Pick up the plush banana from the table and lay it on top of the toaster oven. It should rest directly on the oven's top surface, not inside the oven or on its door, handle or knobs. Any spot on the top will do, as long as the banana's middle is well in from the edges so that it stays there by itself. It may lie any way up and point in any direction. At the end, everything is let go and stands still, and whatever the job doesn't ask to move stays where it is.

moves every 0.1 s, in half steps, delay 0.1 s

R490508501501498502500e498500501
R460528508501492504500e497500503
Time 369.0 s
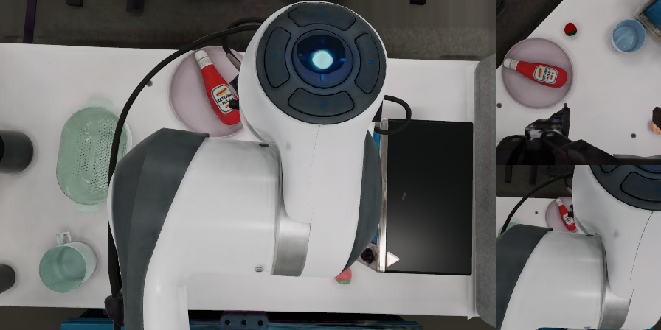C587 R509645275505600506569501427083e502571149

R416562515501486510500e492502507
R362600519503476516500e487502511
R316638514504470522500e481504513
R284666496503468527500e475504513
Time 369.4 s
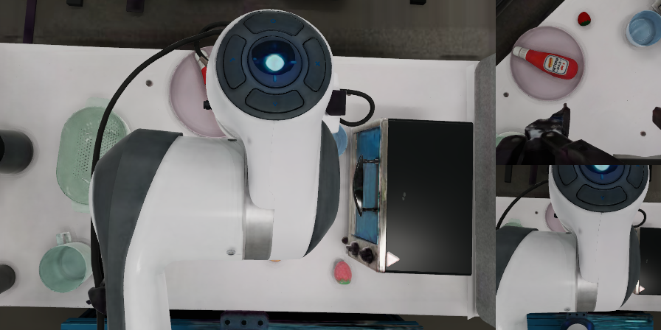C587 R493656277499600507575506434083e501572151

R268684470503468527500e471504513
R338632468503478520500e478502504
R343636446502478518500e477502500
R343642424503478520500e473502497
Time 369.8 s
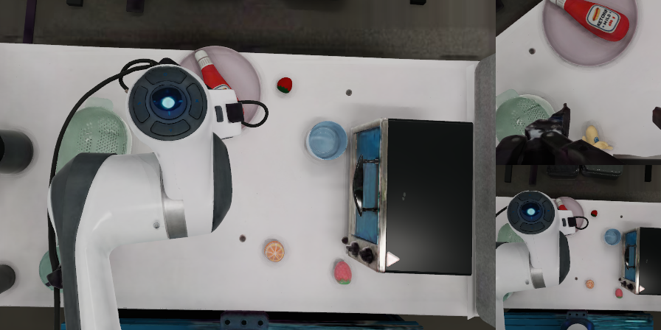C587 R462681274488599506583514445083e496573155

R333668394505478520500e467502497
R342686367503480516500e461504497
R374688348503484509500e460504495
R415672344506488504500e462504494
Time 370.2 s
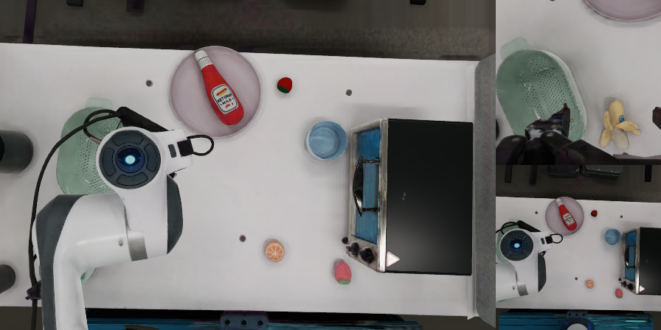C587 R436708257478598505587522455083e490574156

R458648352506490500500e465502491
R490622364507492495500e472502487
R510594384508494493500e478500485
R519566410508496493500e484498485
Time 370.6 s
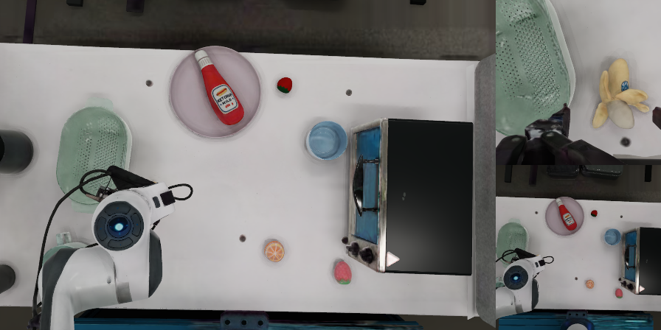C587 R430731235480598506589520460083e484575156

R518540438507496495500e491498486
R513516466e498496488
R510502486
R507496495
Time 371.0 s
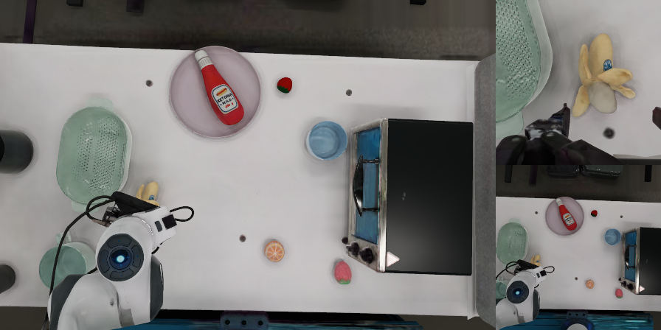C587 R431736228483598507591518462083e482576156

R506494498
R506494498
R506494498
R505494496
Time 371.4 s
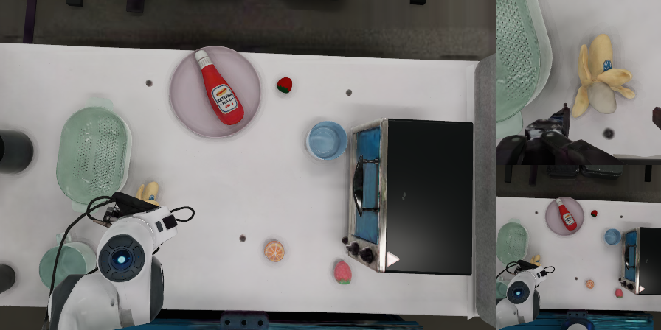C587 R431736228483598508590519462083e482576156

R502494495
R501494496
R499492496
R499494496
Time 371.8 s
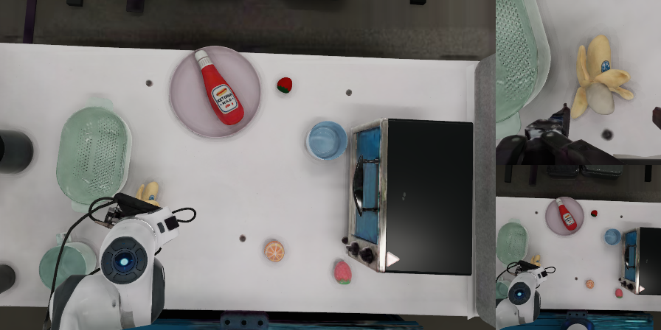C587 R432736228483598509590519462083e482575155

R499494498
hold
hold
hold
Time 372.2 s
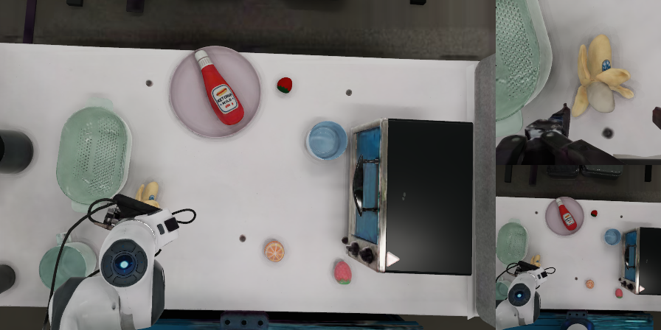C587 R432735227482598509590520462083e483575154

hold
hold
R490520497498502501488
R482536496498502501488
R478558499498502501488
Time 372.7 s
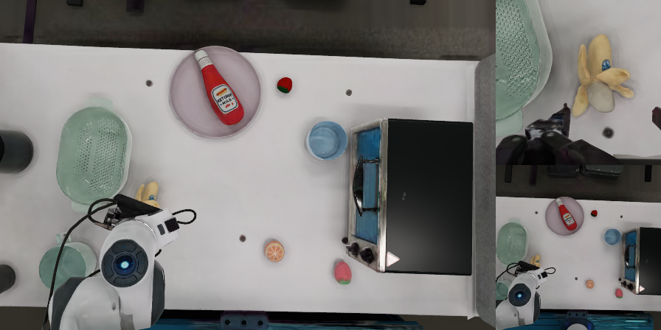C587 R431736227481598509590520461071e482576155

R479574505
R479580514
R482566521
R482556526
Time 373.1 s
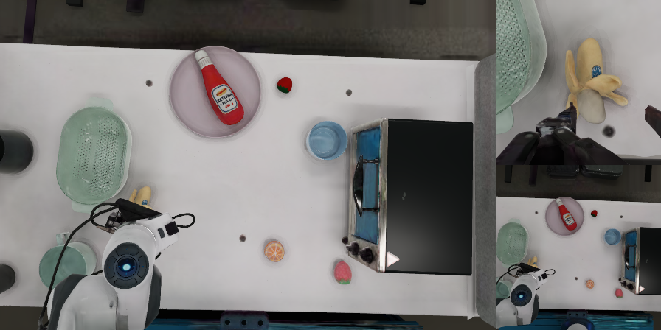C587 R430743225482598509590520461071e478578159

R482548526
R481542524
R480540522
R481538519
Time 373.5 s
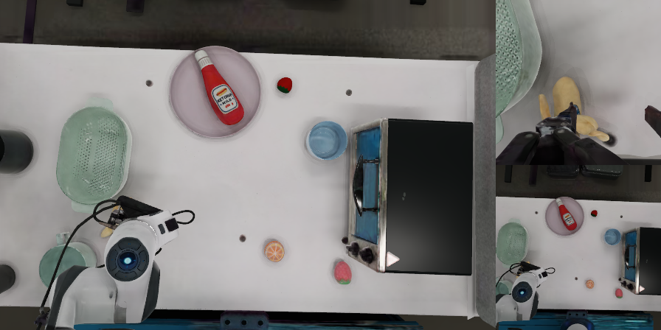C587 R430748226482598508590519461071e476581164

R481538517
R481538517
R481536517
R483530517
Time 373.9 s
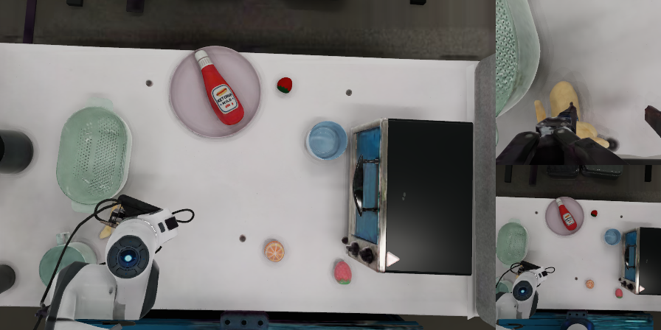C587 R429751226483598508590519461071e474583166

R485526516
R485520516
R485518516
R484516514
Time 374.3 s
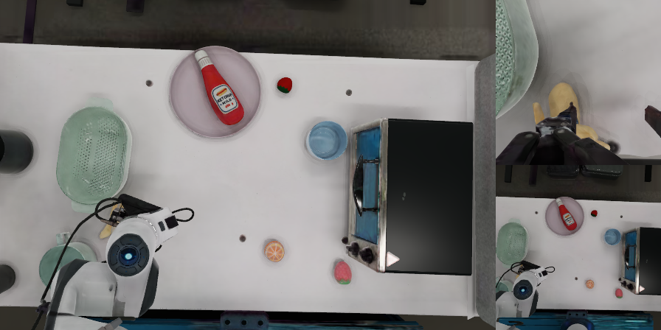C587 R429752227483598508590519461071e474584168

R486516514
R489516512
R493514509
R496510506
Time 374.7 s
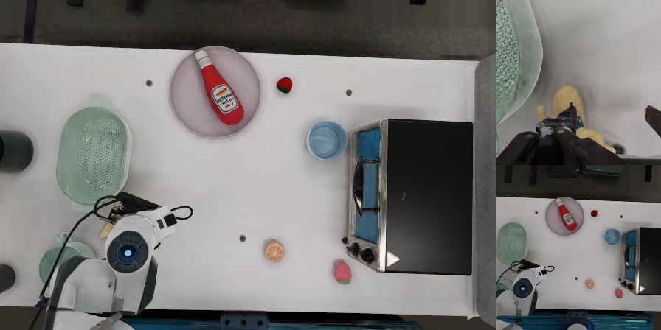C587 R427753228482598508590520461071e474585169

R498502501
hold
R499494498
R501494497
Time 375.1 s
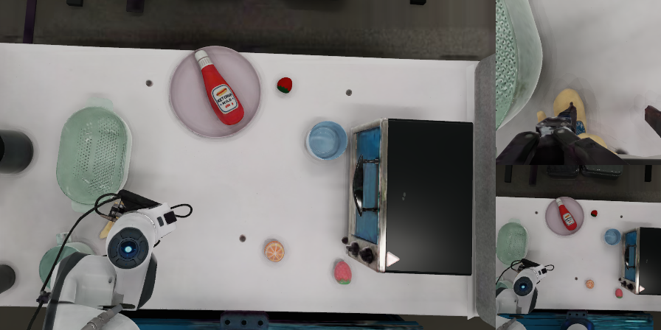C587 R427754229482598508590520461071e473587171

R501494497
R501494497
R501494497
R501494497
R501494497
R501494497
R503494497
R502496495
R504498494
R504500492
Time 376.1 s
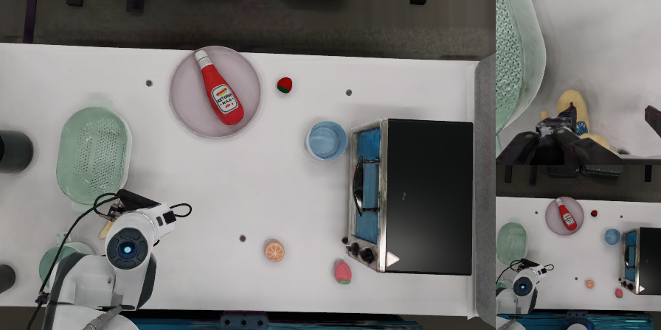C587 R427754229481598509590521461071e473586171

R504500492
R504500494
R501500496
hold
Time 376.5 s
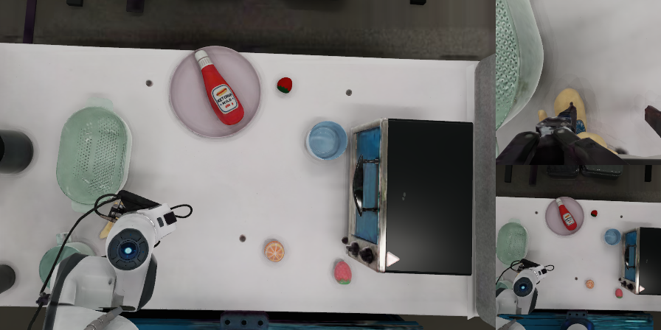C587 R427754228482598508590520461071e473586170

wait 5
R501484497
R500466494
R492446484500498500500
R484430474
R471434459
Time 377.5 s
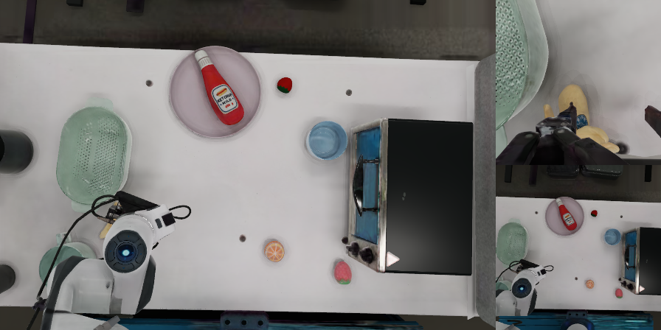C587 R425749227481598508590521461071e474583165

R461446450499496498500
R453472447
R450496450
R456524465
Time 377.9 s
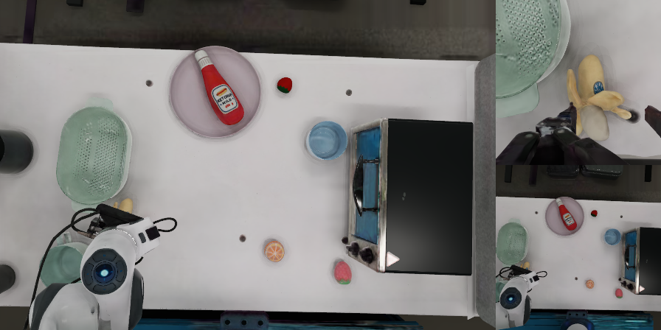C587 R417741219480598508590522462071e475579158

R465540480
R473548495502498495500
R481544507
R482546515
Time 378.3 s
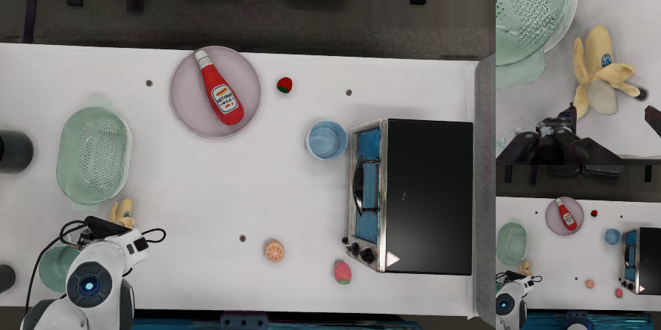C587 R414744213481598506591520464071e472580157

R480544520
R476542523
R476540523
R479540524
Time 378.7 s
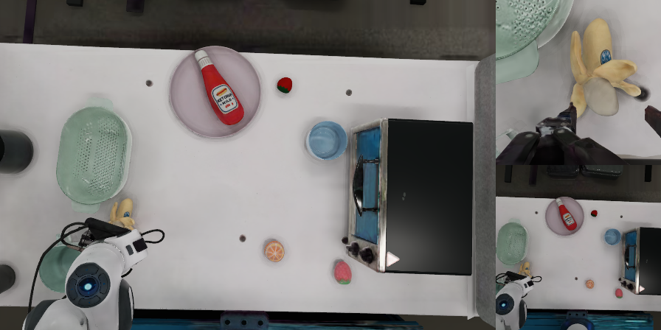C587 R413748213482598506592519464071e470582159

R479538524
R481538524
R481534524
R483528523
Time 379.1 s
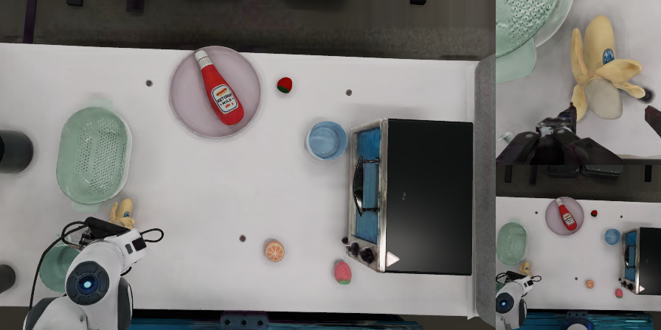C587 R412751213482598506591519464071e468583161

R483524523
R485520522
R485518522
R487518522
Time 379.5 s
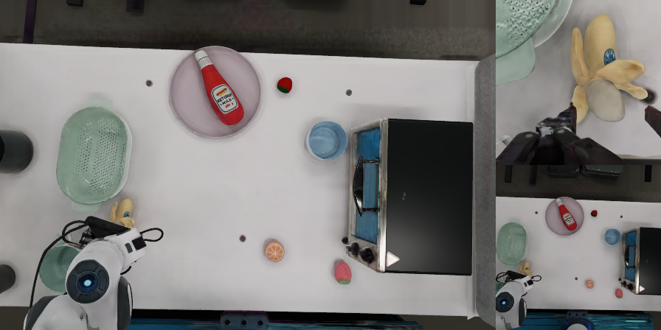C587 R412752213482598506591519464071e467585163

R487518522
R489518517
R491514512
R494508506
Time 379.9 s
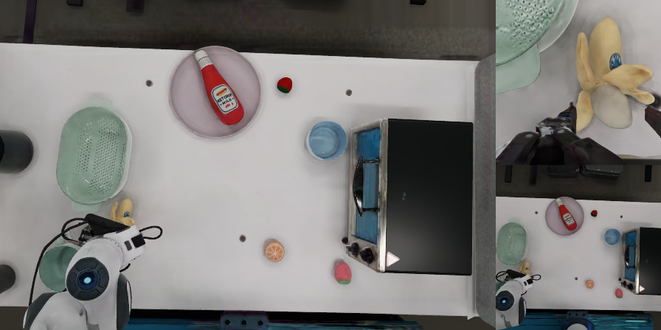C587 R410754216482598508591520463071e466586164

R497502503
R500496500
R501494497
R503494497
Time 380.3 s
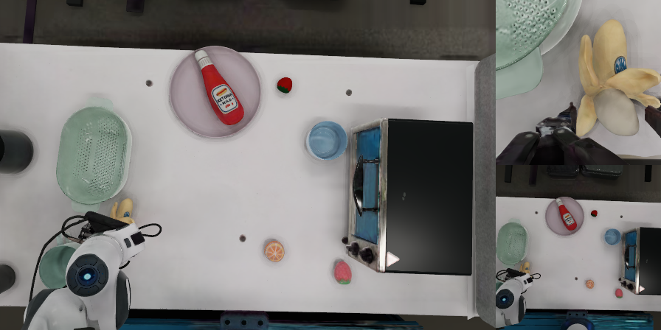C587 R410755216482598508591520463071e465587166

R503494497
R503494497
R503494497
R503494497
R503494497
R503494497
R503494497
R505496496
R504498494
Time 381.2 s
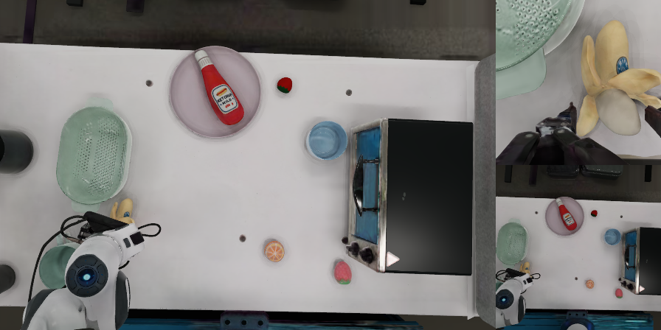C587 R409754217481598508591520463071e466587165

R506500494
R505500496
hold
hold
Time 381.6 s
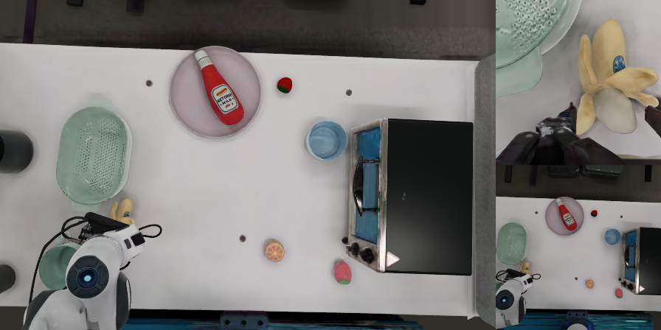C587 R410754216482598508591520463071e466587165

hold
hold
R500500500500500500460
R500500500500500500460
R500500500500500500460
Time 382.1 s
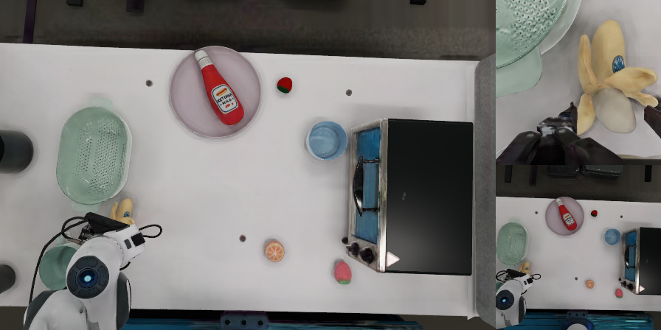C587 R410754216482598508591520463053e466586165

R500500500500500500460
R500500500500500500462
R500500500500500500471
R501504497500500500476
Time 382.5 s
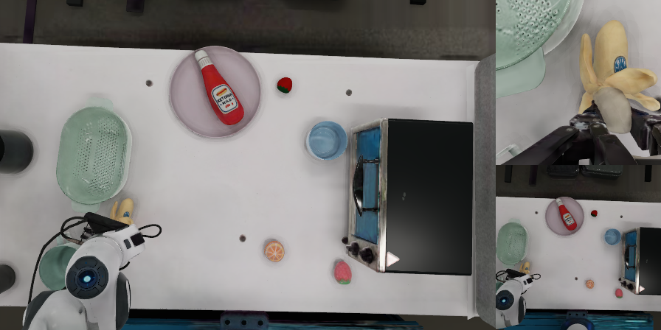C587 R410753216482598508591520463024e466586165

R501506497500500500476
R499504498500500500476
R500504500
hold
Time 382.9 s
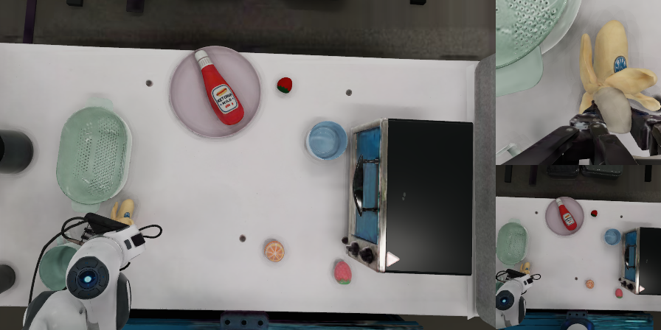C587 R410753216481598508591520463024e467585164

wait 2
R502490499
R506476498
R514454497
R520432495
R529410492
R534396488
R543392485
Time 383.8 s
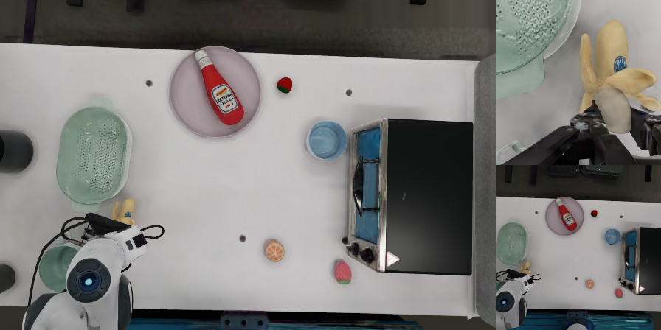C587 R413745217481598509591521464023e471581159

R551394482
R559400481
R566406483
R569414484
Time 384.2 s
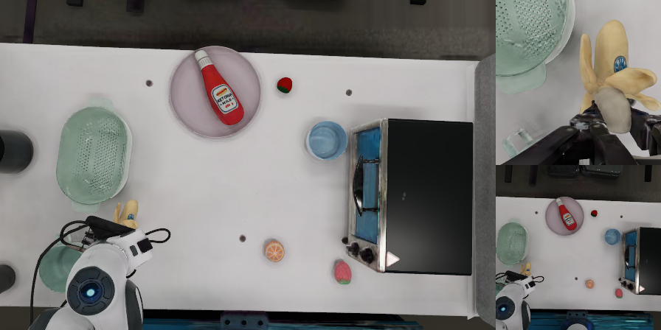C587 R420732216481598508591521464023e482574149

R572418487
R578422491
R583424494
R586428497
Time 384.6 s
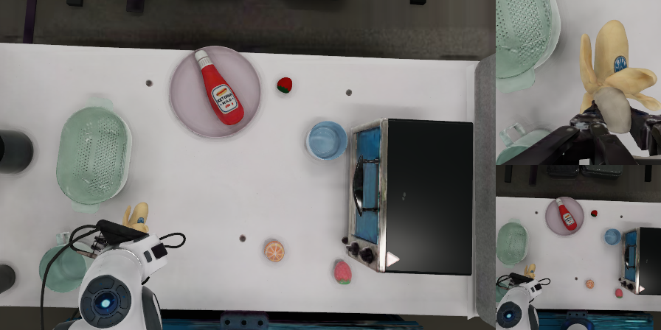C587 R431723215481598508591521464023e494570139

R589430498
R589436498
R591438499
R593442499
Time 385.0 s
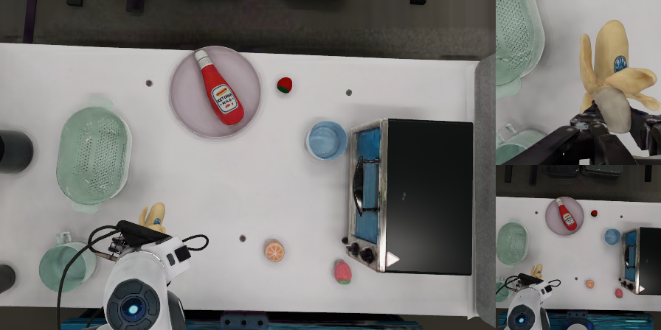C587 R443715216481598507591520463023e505569129

R594444501
R596448502
R597450504
R599452503
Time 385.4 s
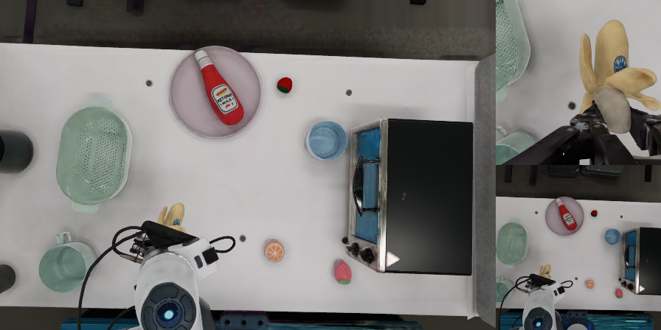C587 R456709216481598507590521463023e512570120

R599454503
R601456504
R603458504
R601460504
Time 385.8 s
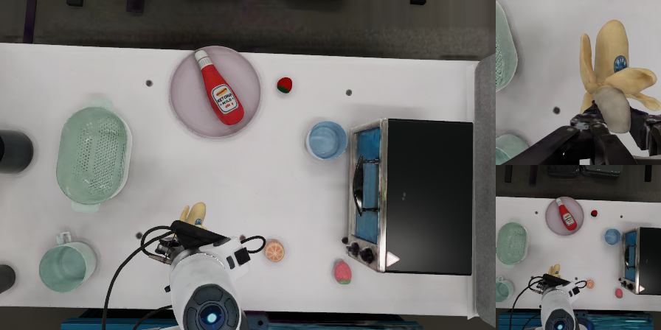C587 R469704217480598507590521463023e516572112

R603462504
R605462503
R604462505
R606462507
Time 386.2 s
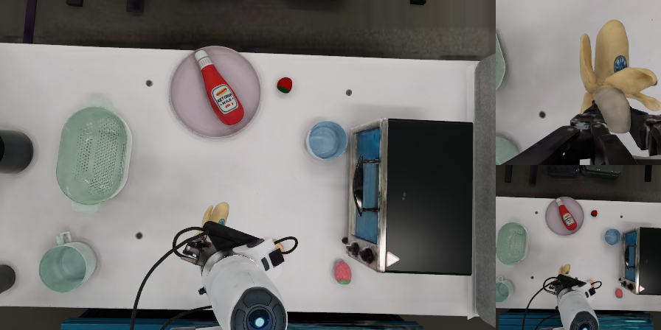C587 R483701217480598508590522463023e517573106

R610460510
R608462512
R612462511
R614464510500500494490
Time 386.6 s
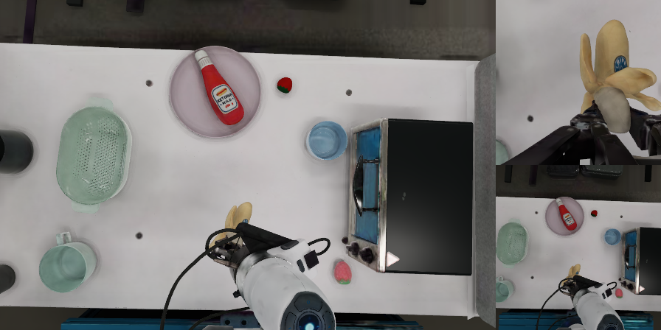C587 R496698217479597508590523464023e518575102

R614466510500500494490
R618468509500500494490
R620470508498500494490
R622472508497502492490
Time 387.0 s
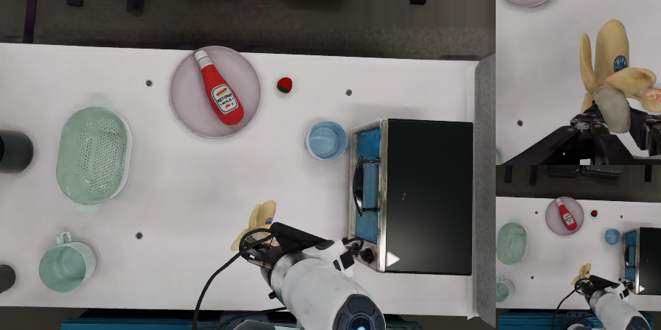C587 R509694218478597510590524464023e518575101

R623476507497502491490
R628480508495502491490
R628484508495500491490
R632488506492500490490
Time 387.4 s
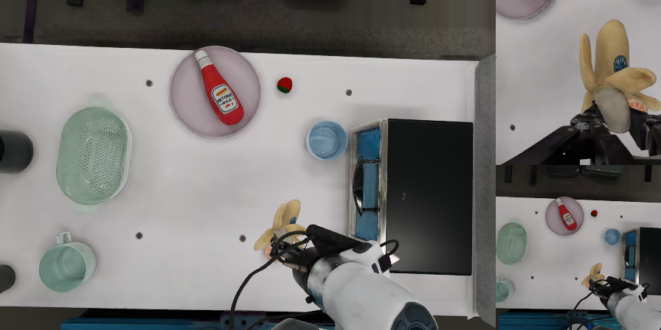C587 R522691219477597512590526465022e518575101

R635490505492500488490
R635490505492502488490
R637490502490502489490
R639492502490502489490
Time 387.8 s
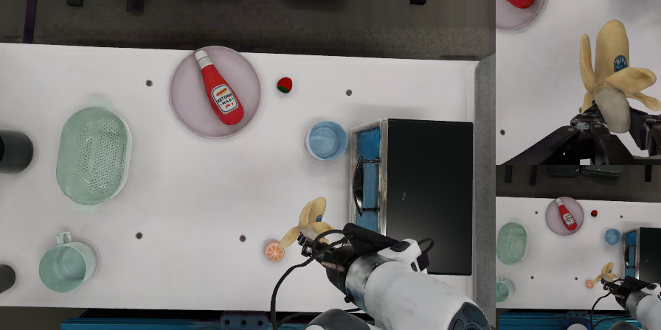C587 R536689221477597512590526465022e519574106

R636492500490502491490
R636494500490502491490
R632494502491502493490
R627492504491502493490
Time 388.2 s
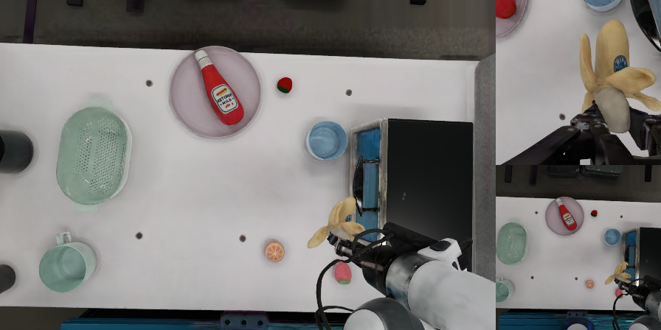C587 R553689220479597511591524465022e520572112

R622492508492502494490
R620494510492502494490
R619496511492502494490
R620498508490502495490
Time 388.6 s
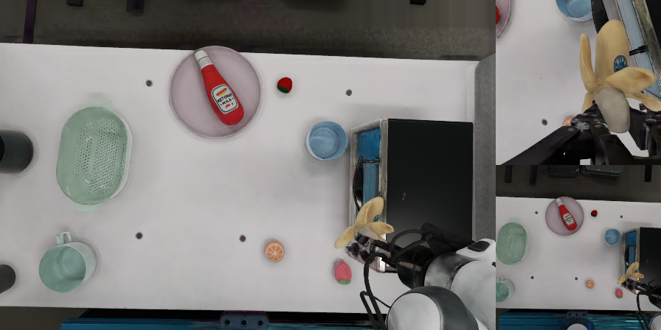C587 R567689221479597512591524465022e520571121

R622498508490502495490
R625502506489502493490
R629504505488502491490
R628510503488502491490
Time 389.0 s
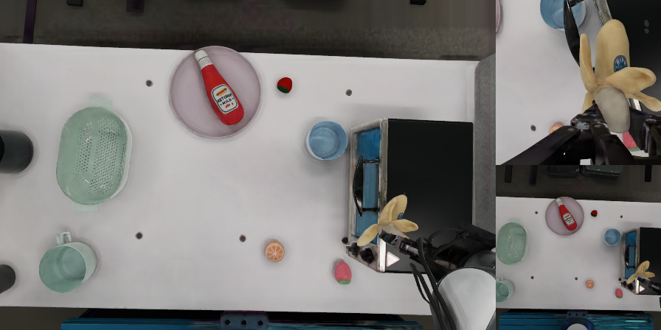C587 R580690222477597513590526465022e519571137

R624514503486502490490
R601510498486502490490
R590516496487500492490
R574514499489500493490
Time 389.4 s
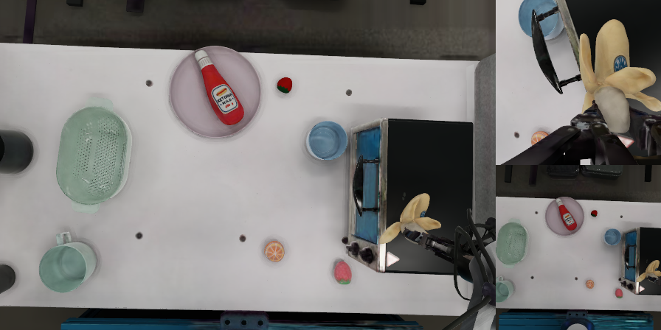C587 R592694222479597511590523464022e517574154

R566512500492500494490
R559508500492502496490
R547500500494502496490
R539500501494500496490
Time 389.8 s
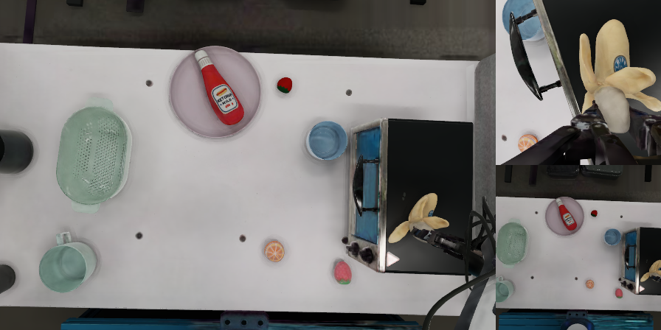C587 R598698222480597510591523464022e518578163

R530500502494500496490
R529502503494500496490
R529504503494502496490
R533504503494502496490
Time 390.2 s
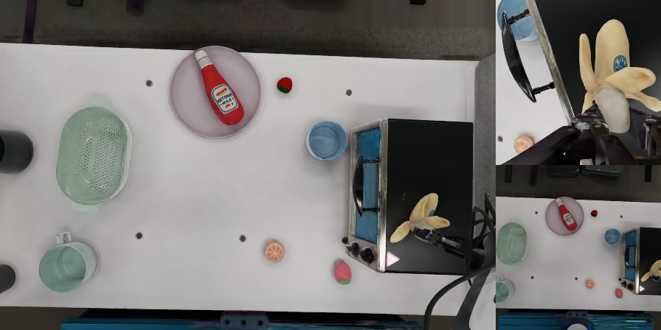C587 R599700222480597510591523464022e518579165

R535506502496502495490
R533502503496500495490
R530498502496500495490
R530492502495500493490
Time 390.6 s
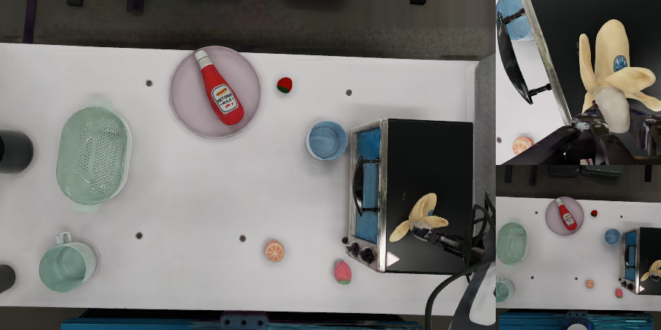C587 R600702222479597510591523464022e519580167

R529490503495502493490
R529490503495502493490
R526492501496502495490
R520496497494502496490
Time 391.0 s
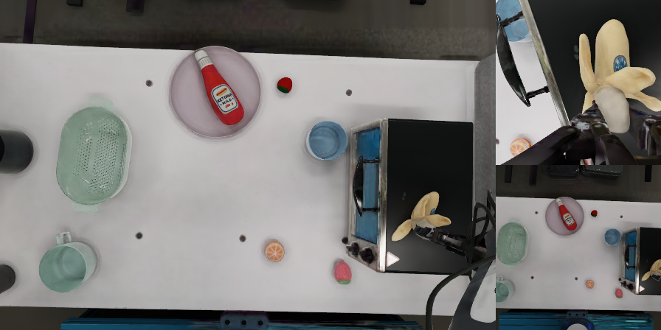C587 R602701223481598510591522465022e519581168

R511498496
R502498495
R496498495
R494496496
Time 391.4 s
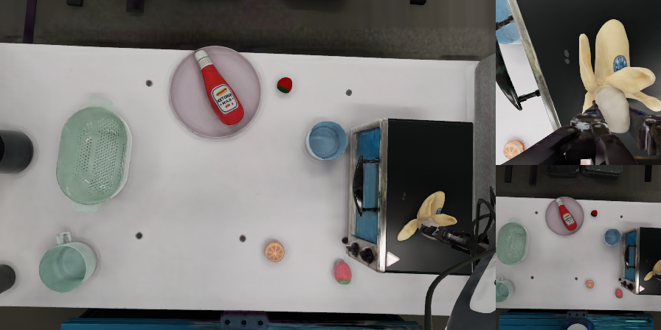C587 R604701223482598508591519464022e519582169

R492496496
R495496498
R495498498
R496498499
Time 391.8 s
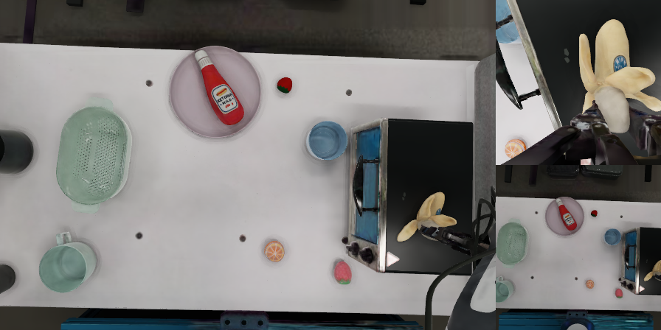C587 R604701223482598508591520463022e519582170

R496498499
R497498499
R497498497
R499498496
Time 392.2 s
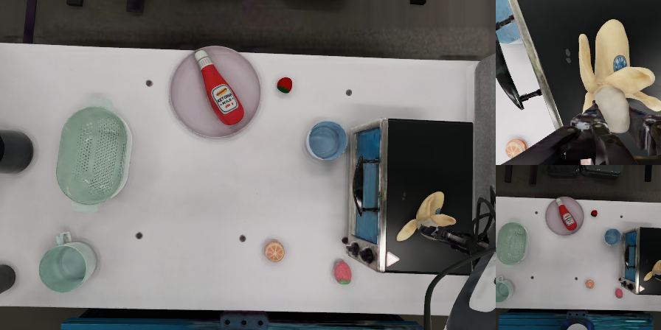C587 R604701223482598508591520463022e519582170

R499498496
R499498496500500500540
R497498497500500500540
R497498497501500502540
R496498499501500502530
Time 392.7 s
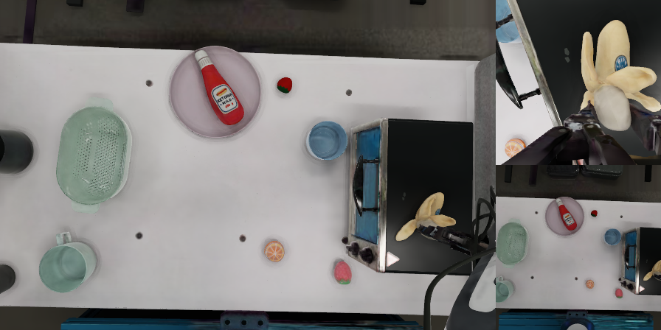C587 R604701223482598507591519463045e519582170

R496498499503500501518
R498498501502500499506
hold
hold
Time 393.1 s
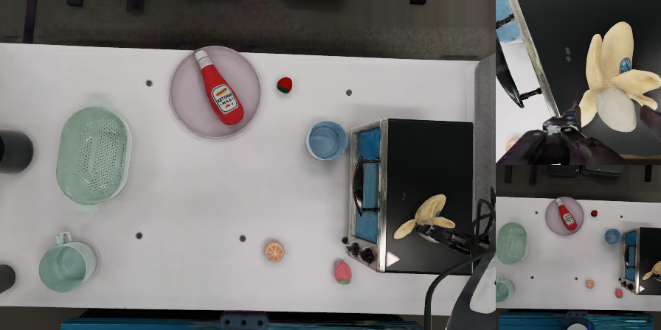C587 R604700223482598508591520463063e519582169

hold
R497504499
R500506500
R500504500
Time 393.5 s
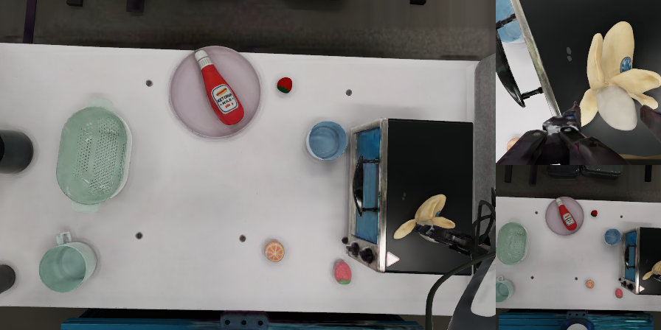C587 R603700222481598508591520463063e519581169

R503502501
R507484502500500500521
R509466501500500500521
R515438499500500500520
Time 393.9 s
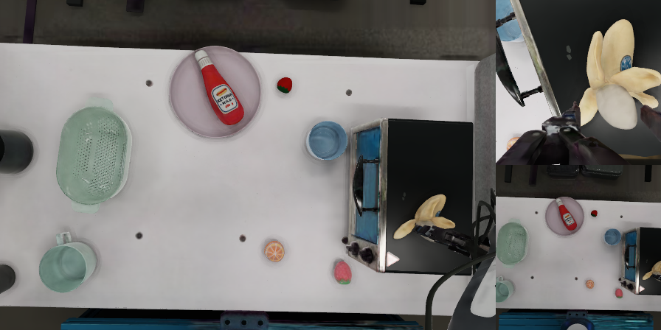C587 R603700222482598508591520463077e519581168

R518414498500500500507
R518398496
R517392494
R517398494
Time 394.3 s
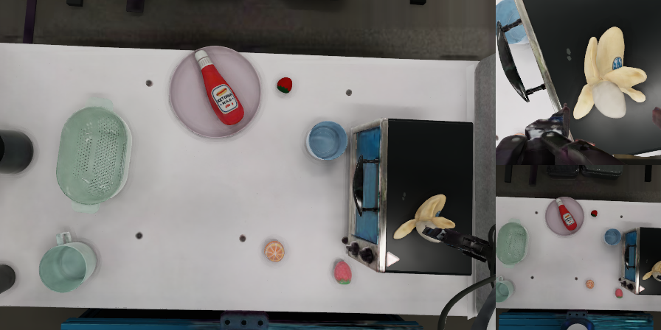C587 R606688221483598509591519463083e519579164

R515406495
R511436496
R508462497
R506484498
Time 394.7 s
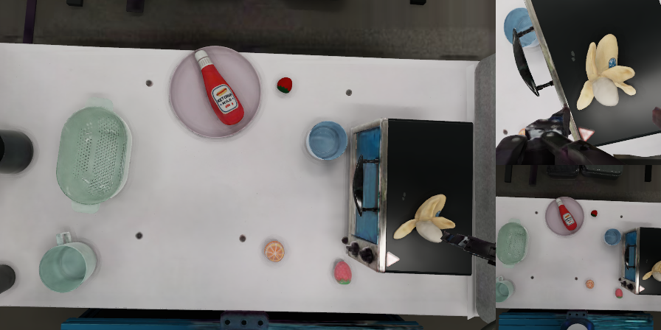C587 R608677221482598510591520463083e520577160

R504494499
R504494499
R504494499
R506496500
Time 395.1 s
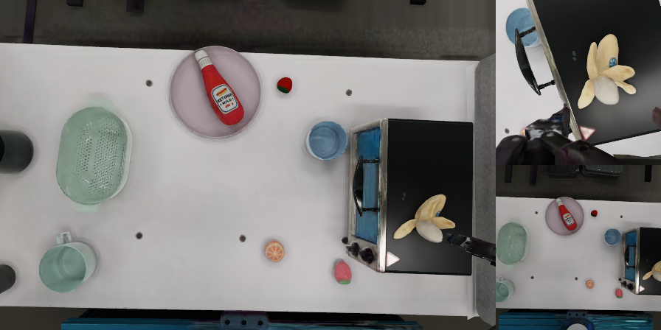C587 R607676221481598510591521463083e520577160

R508500499
R509504501
R507506502
R503506503
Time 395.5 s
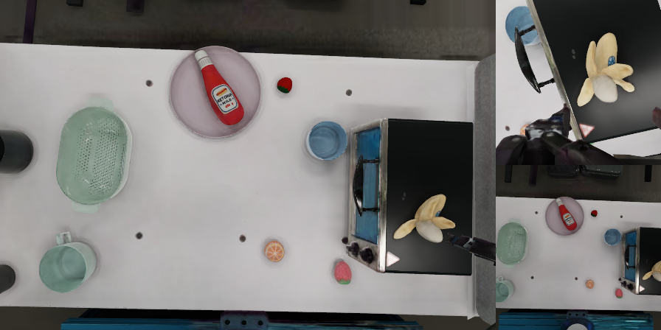C587 R608676220482598507591520463083e520578161

hold
hold
R497496503
R497496503
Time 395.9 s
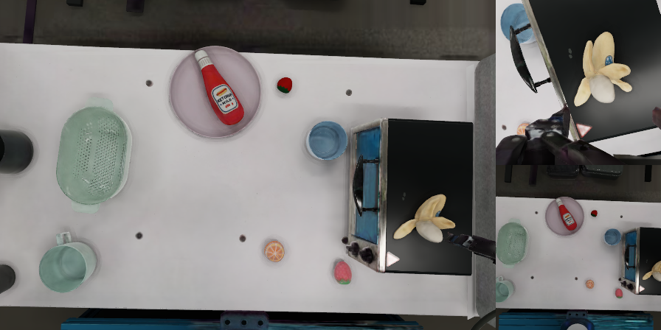C587 R609677220482598506591519463083e520578163

R495496504
R495496504
R493496505
R493496505
R493496505
R495496504
R495498504
R495498504
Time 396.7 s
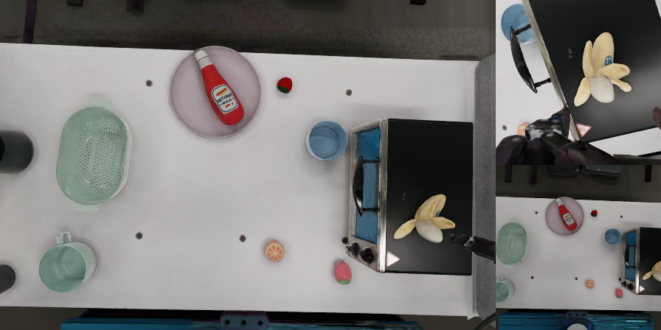C587 R609676220482598507591519463083e520578162

R495500504
R497502503
R496504501
R498504501
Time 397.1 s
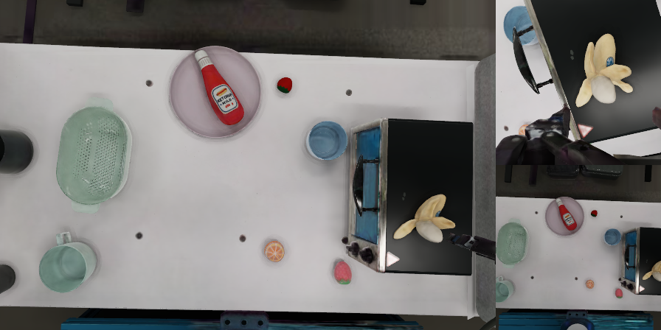C587 R608675221482598508591520463083e520578162

R497504499
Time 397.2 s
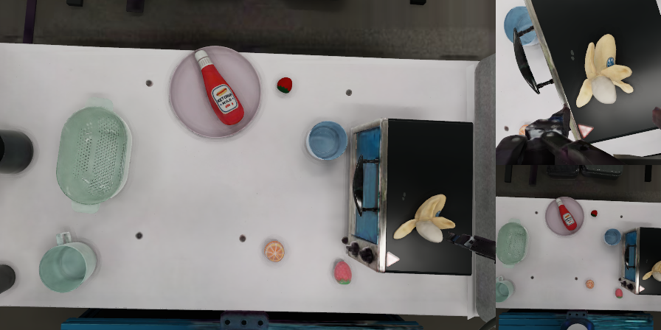C587 R608675221482598508591520463083e520578162

done
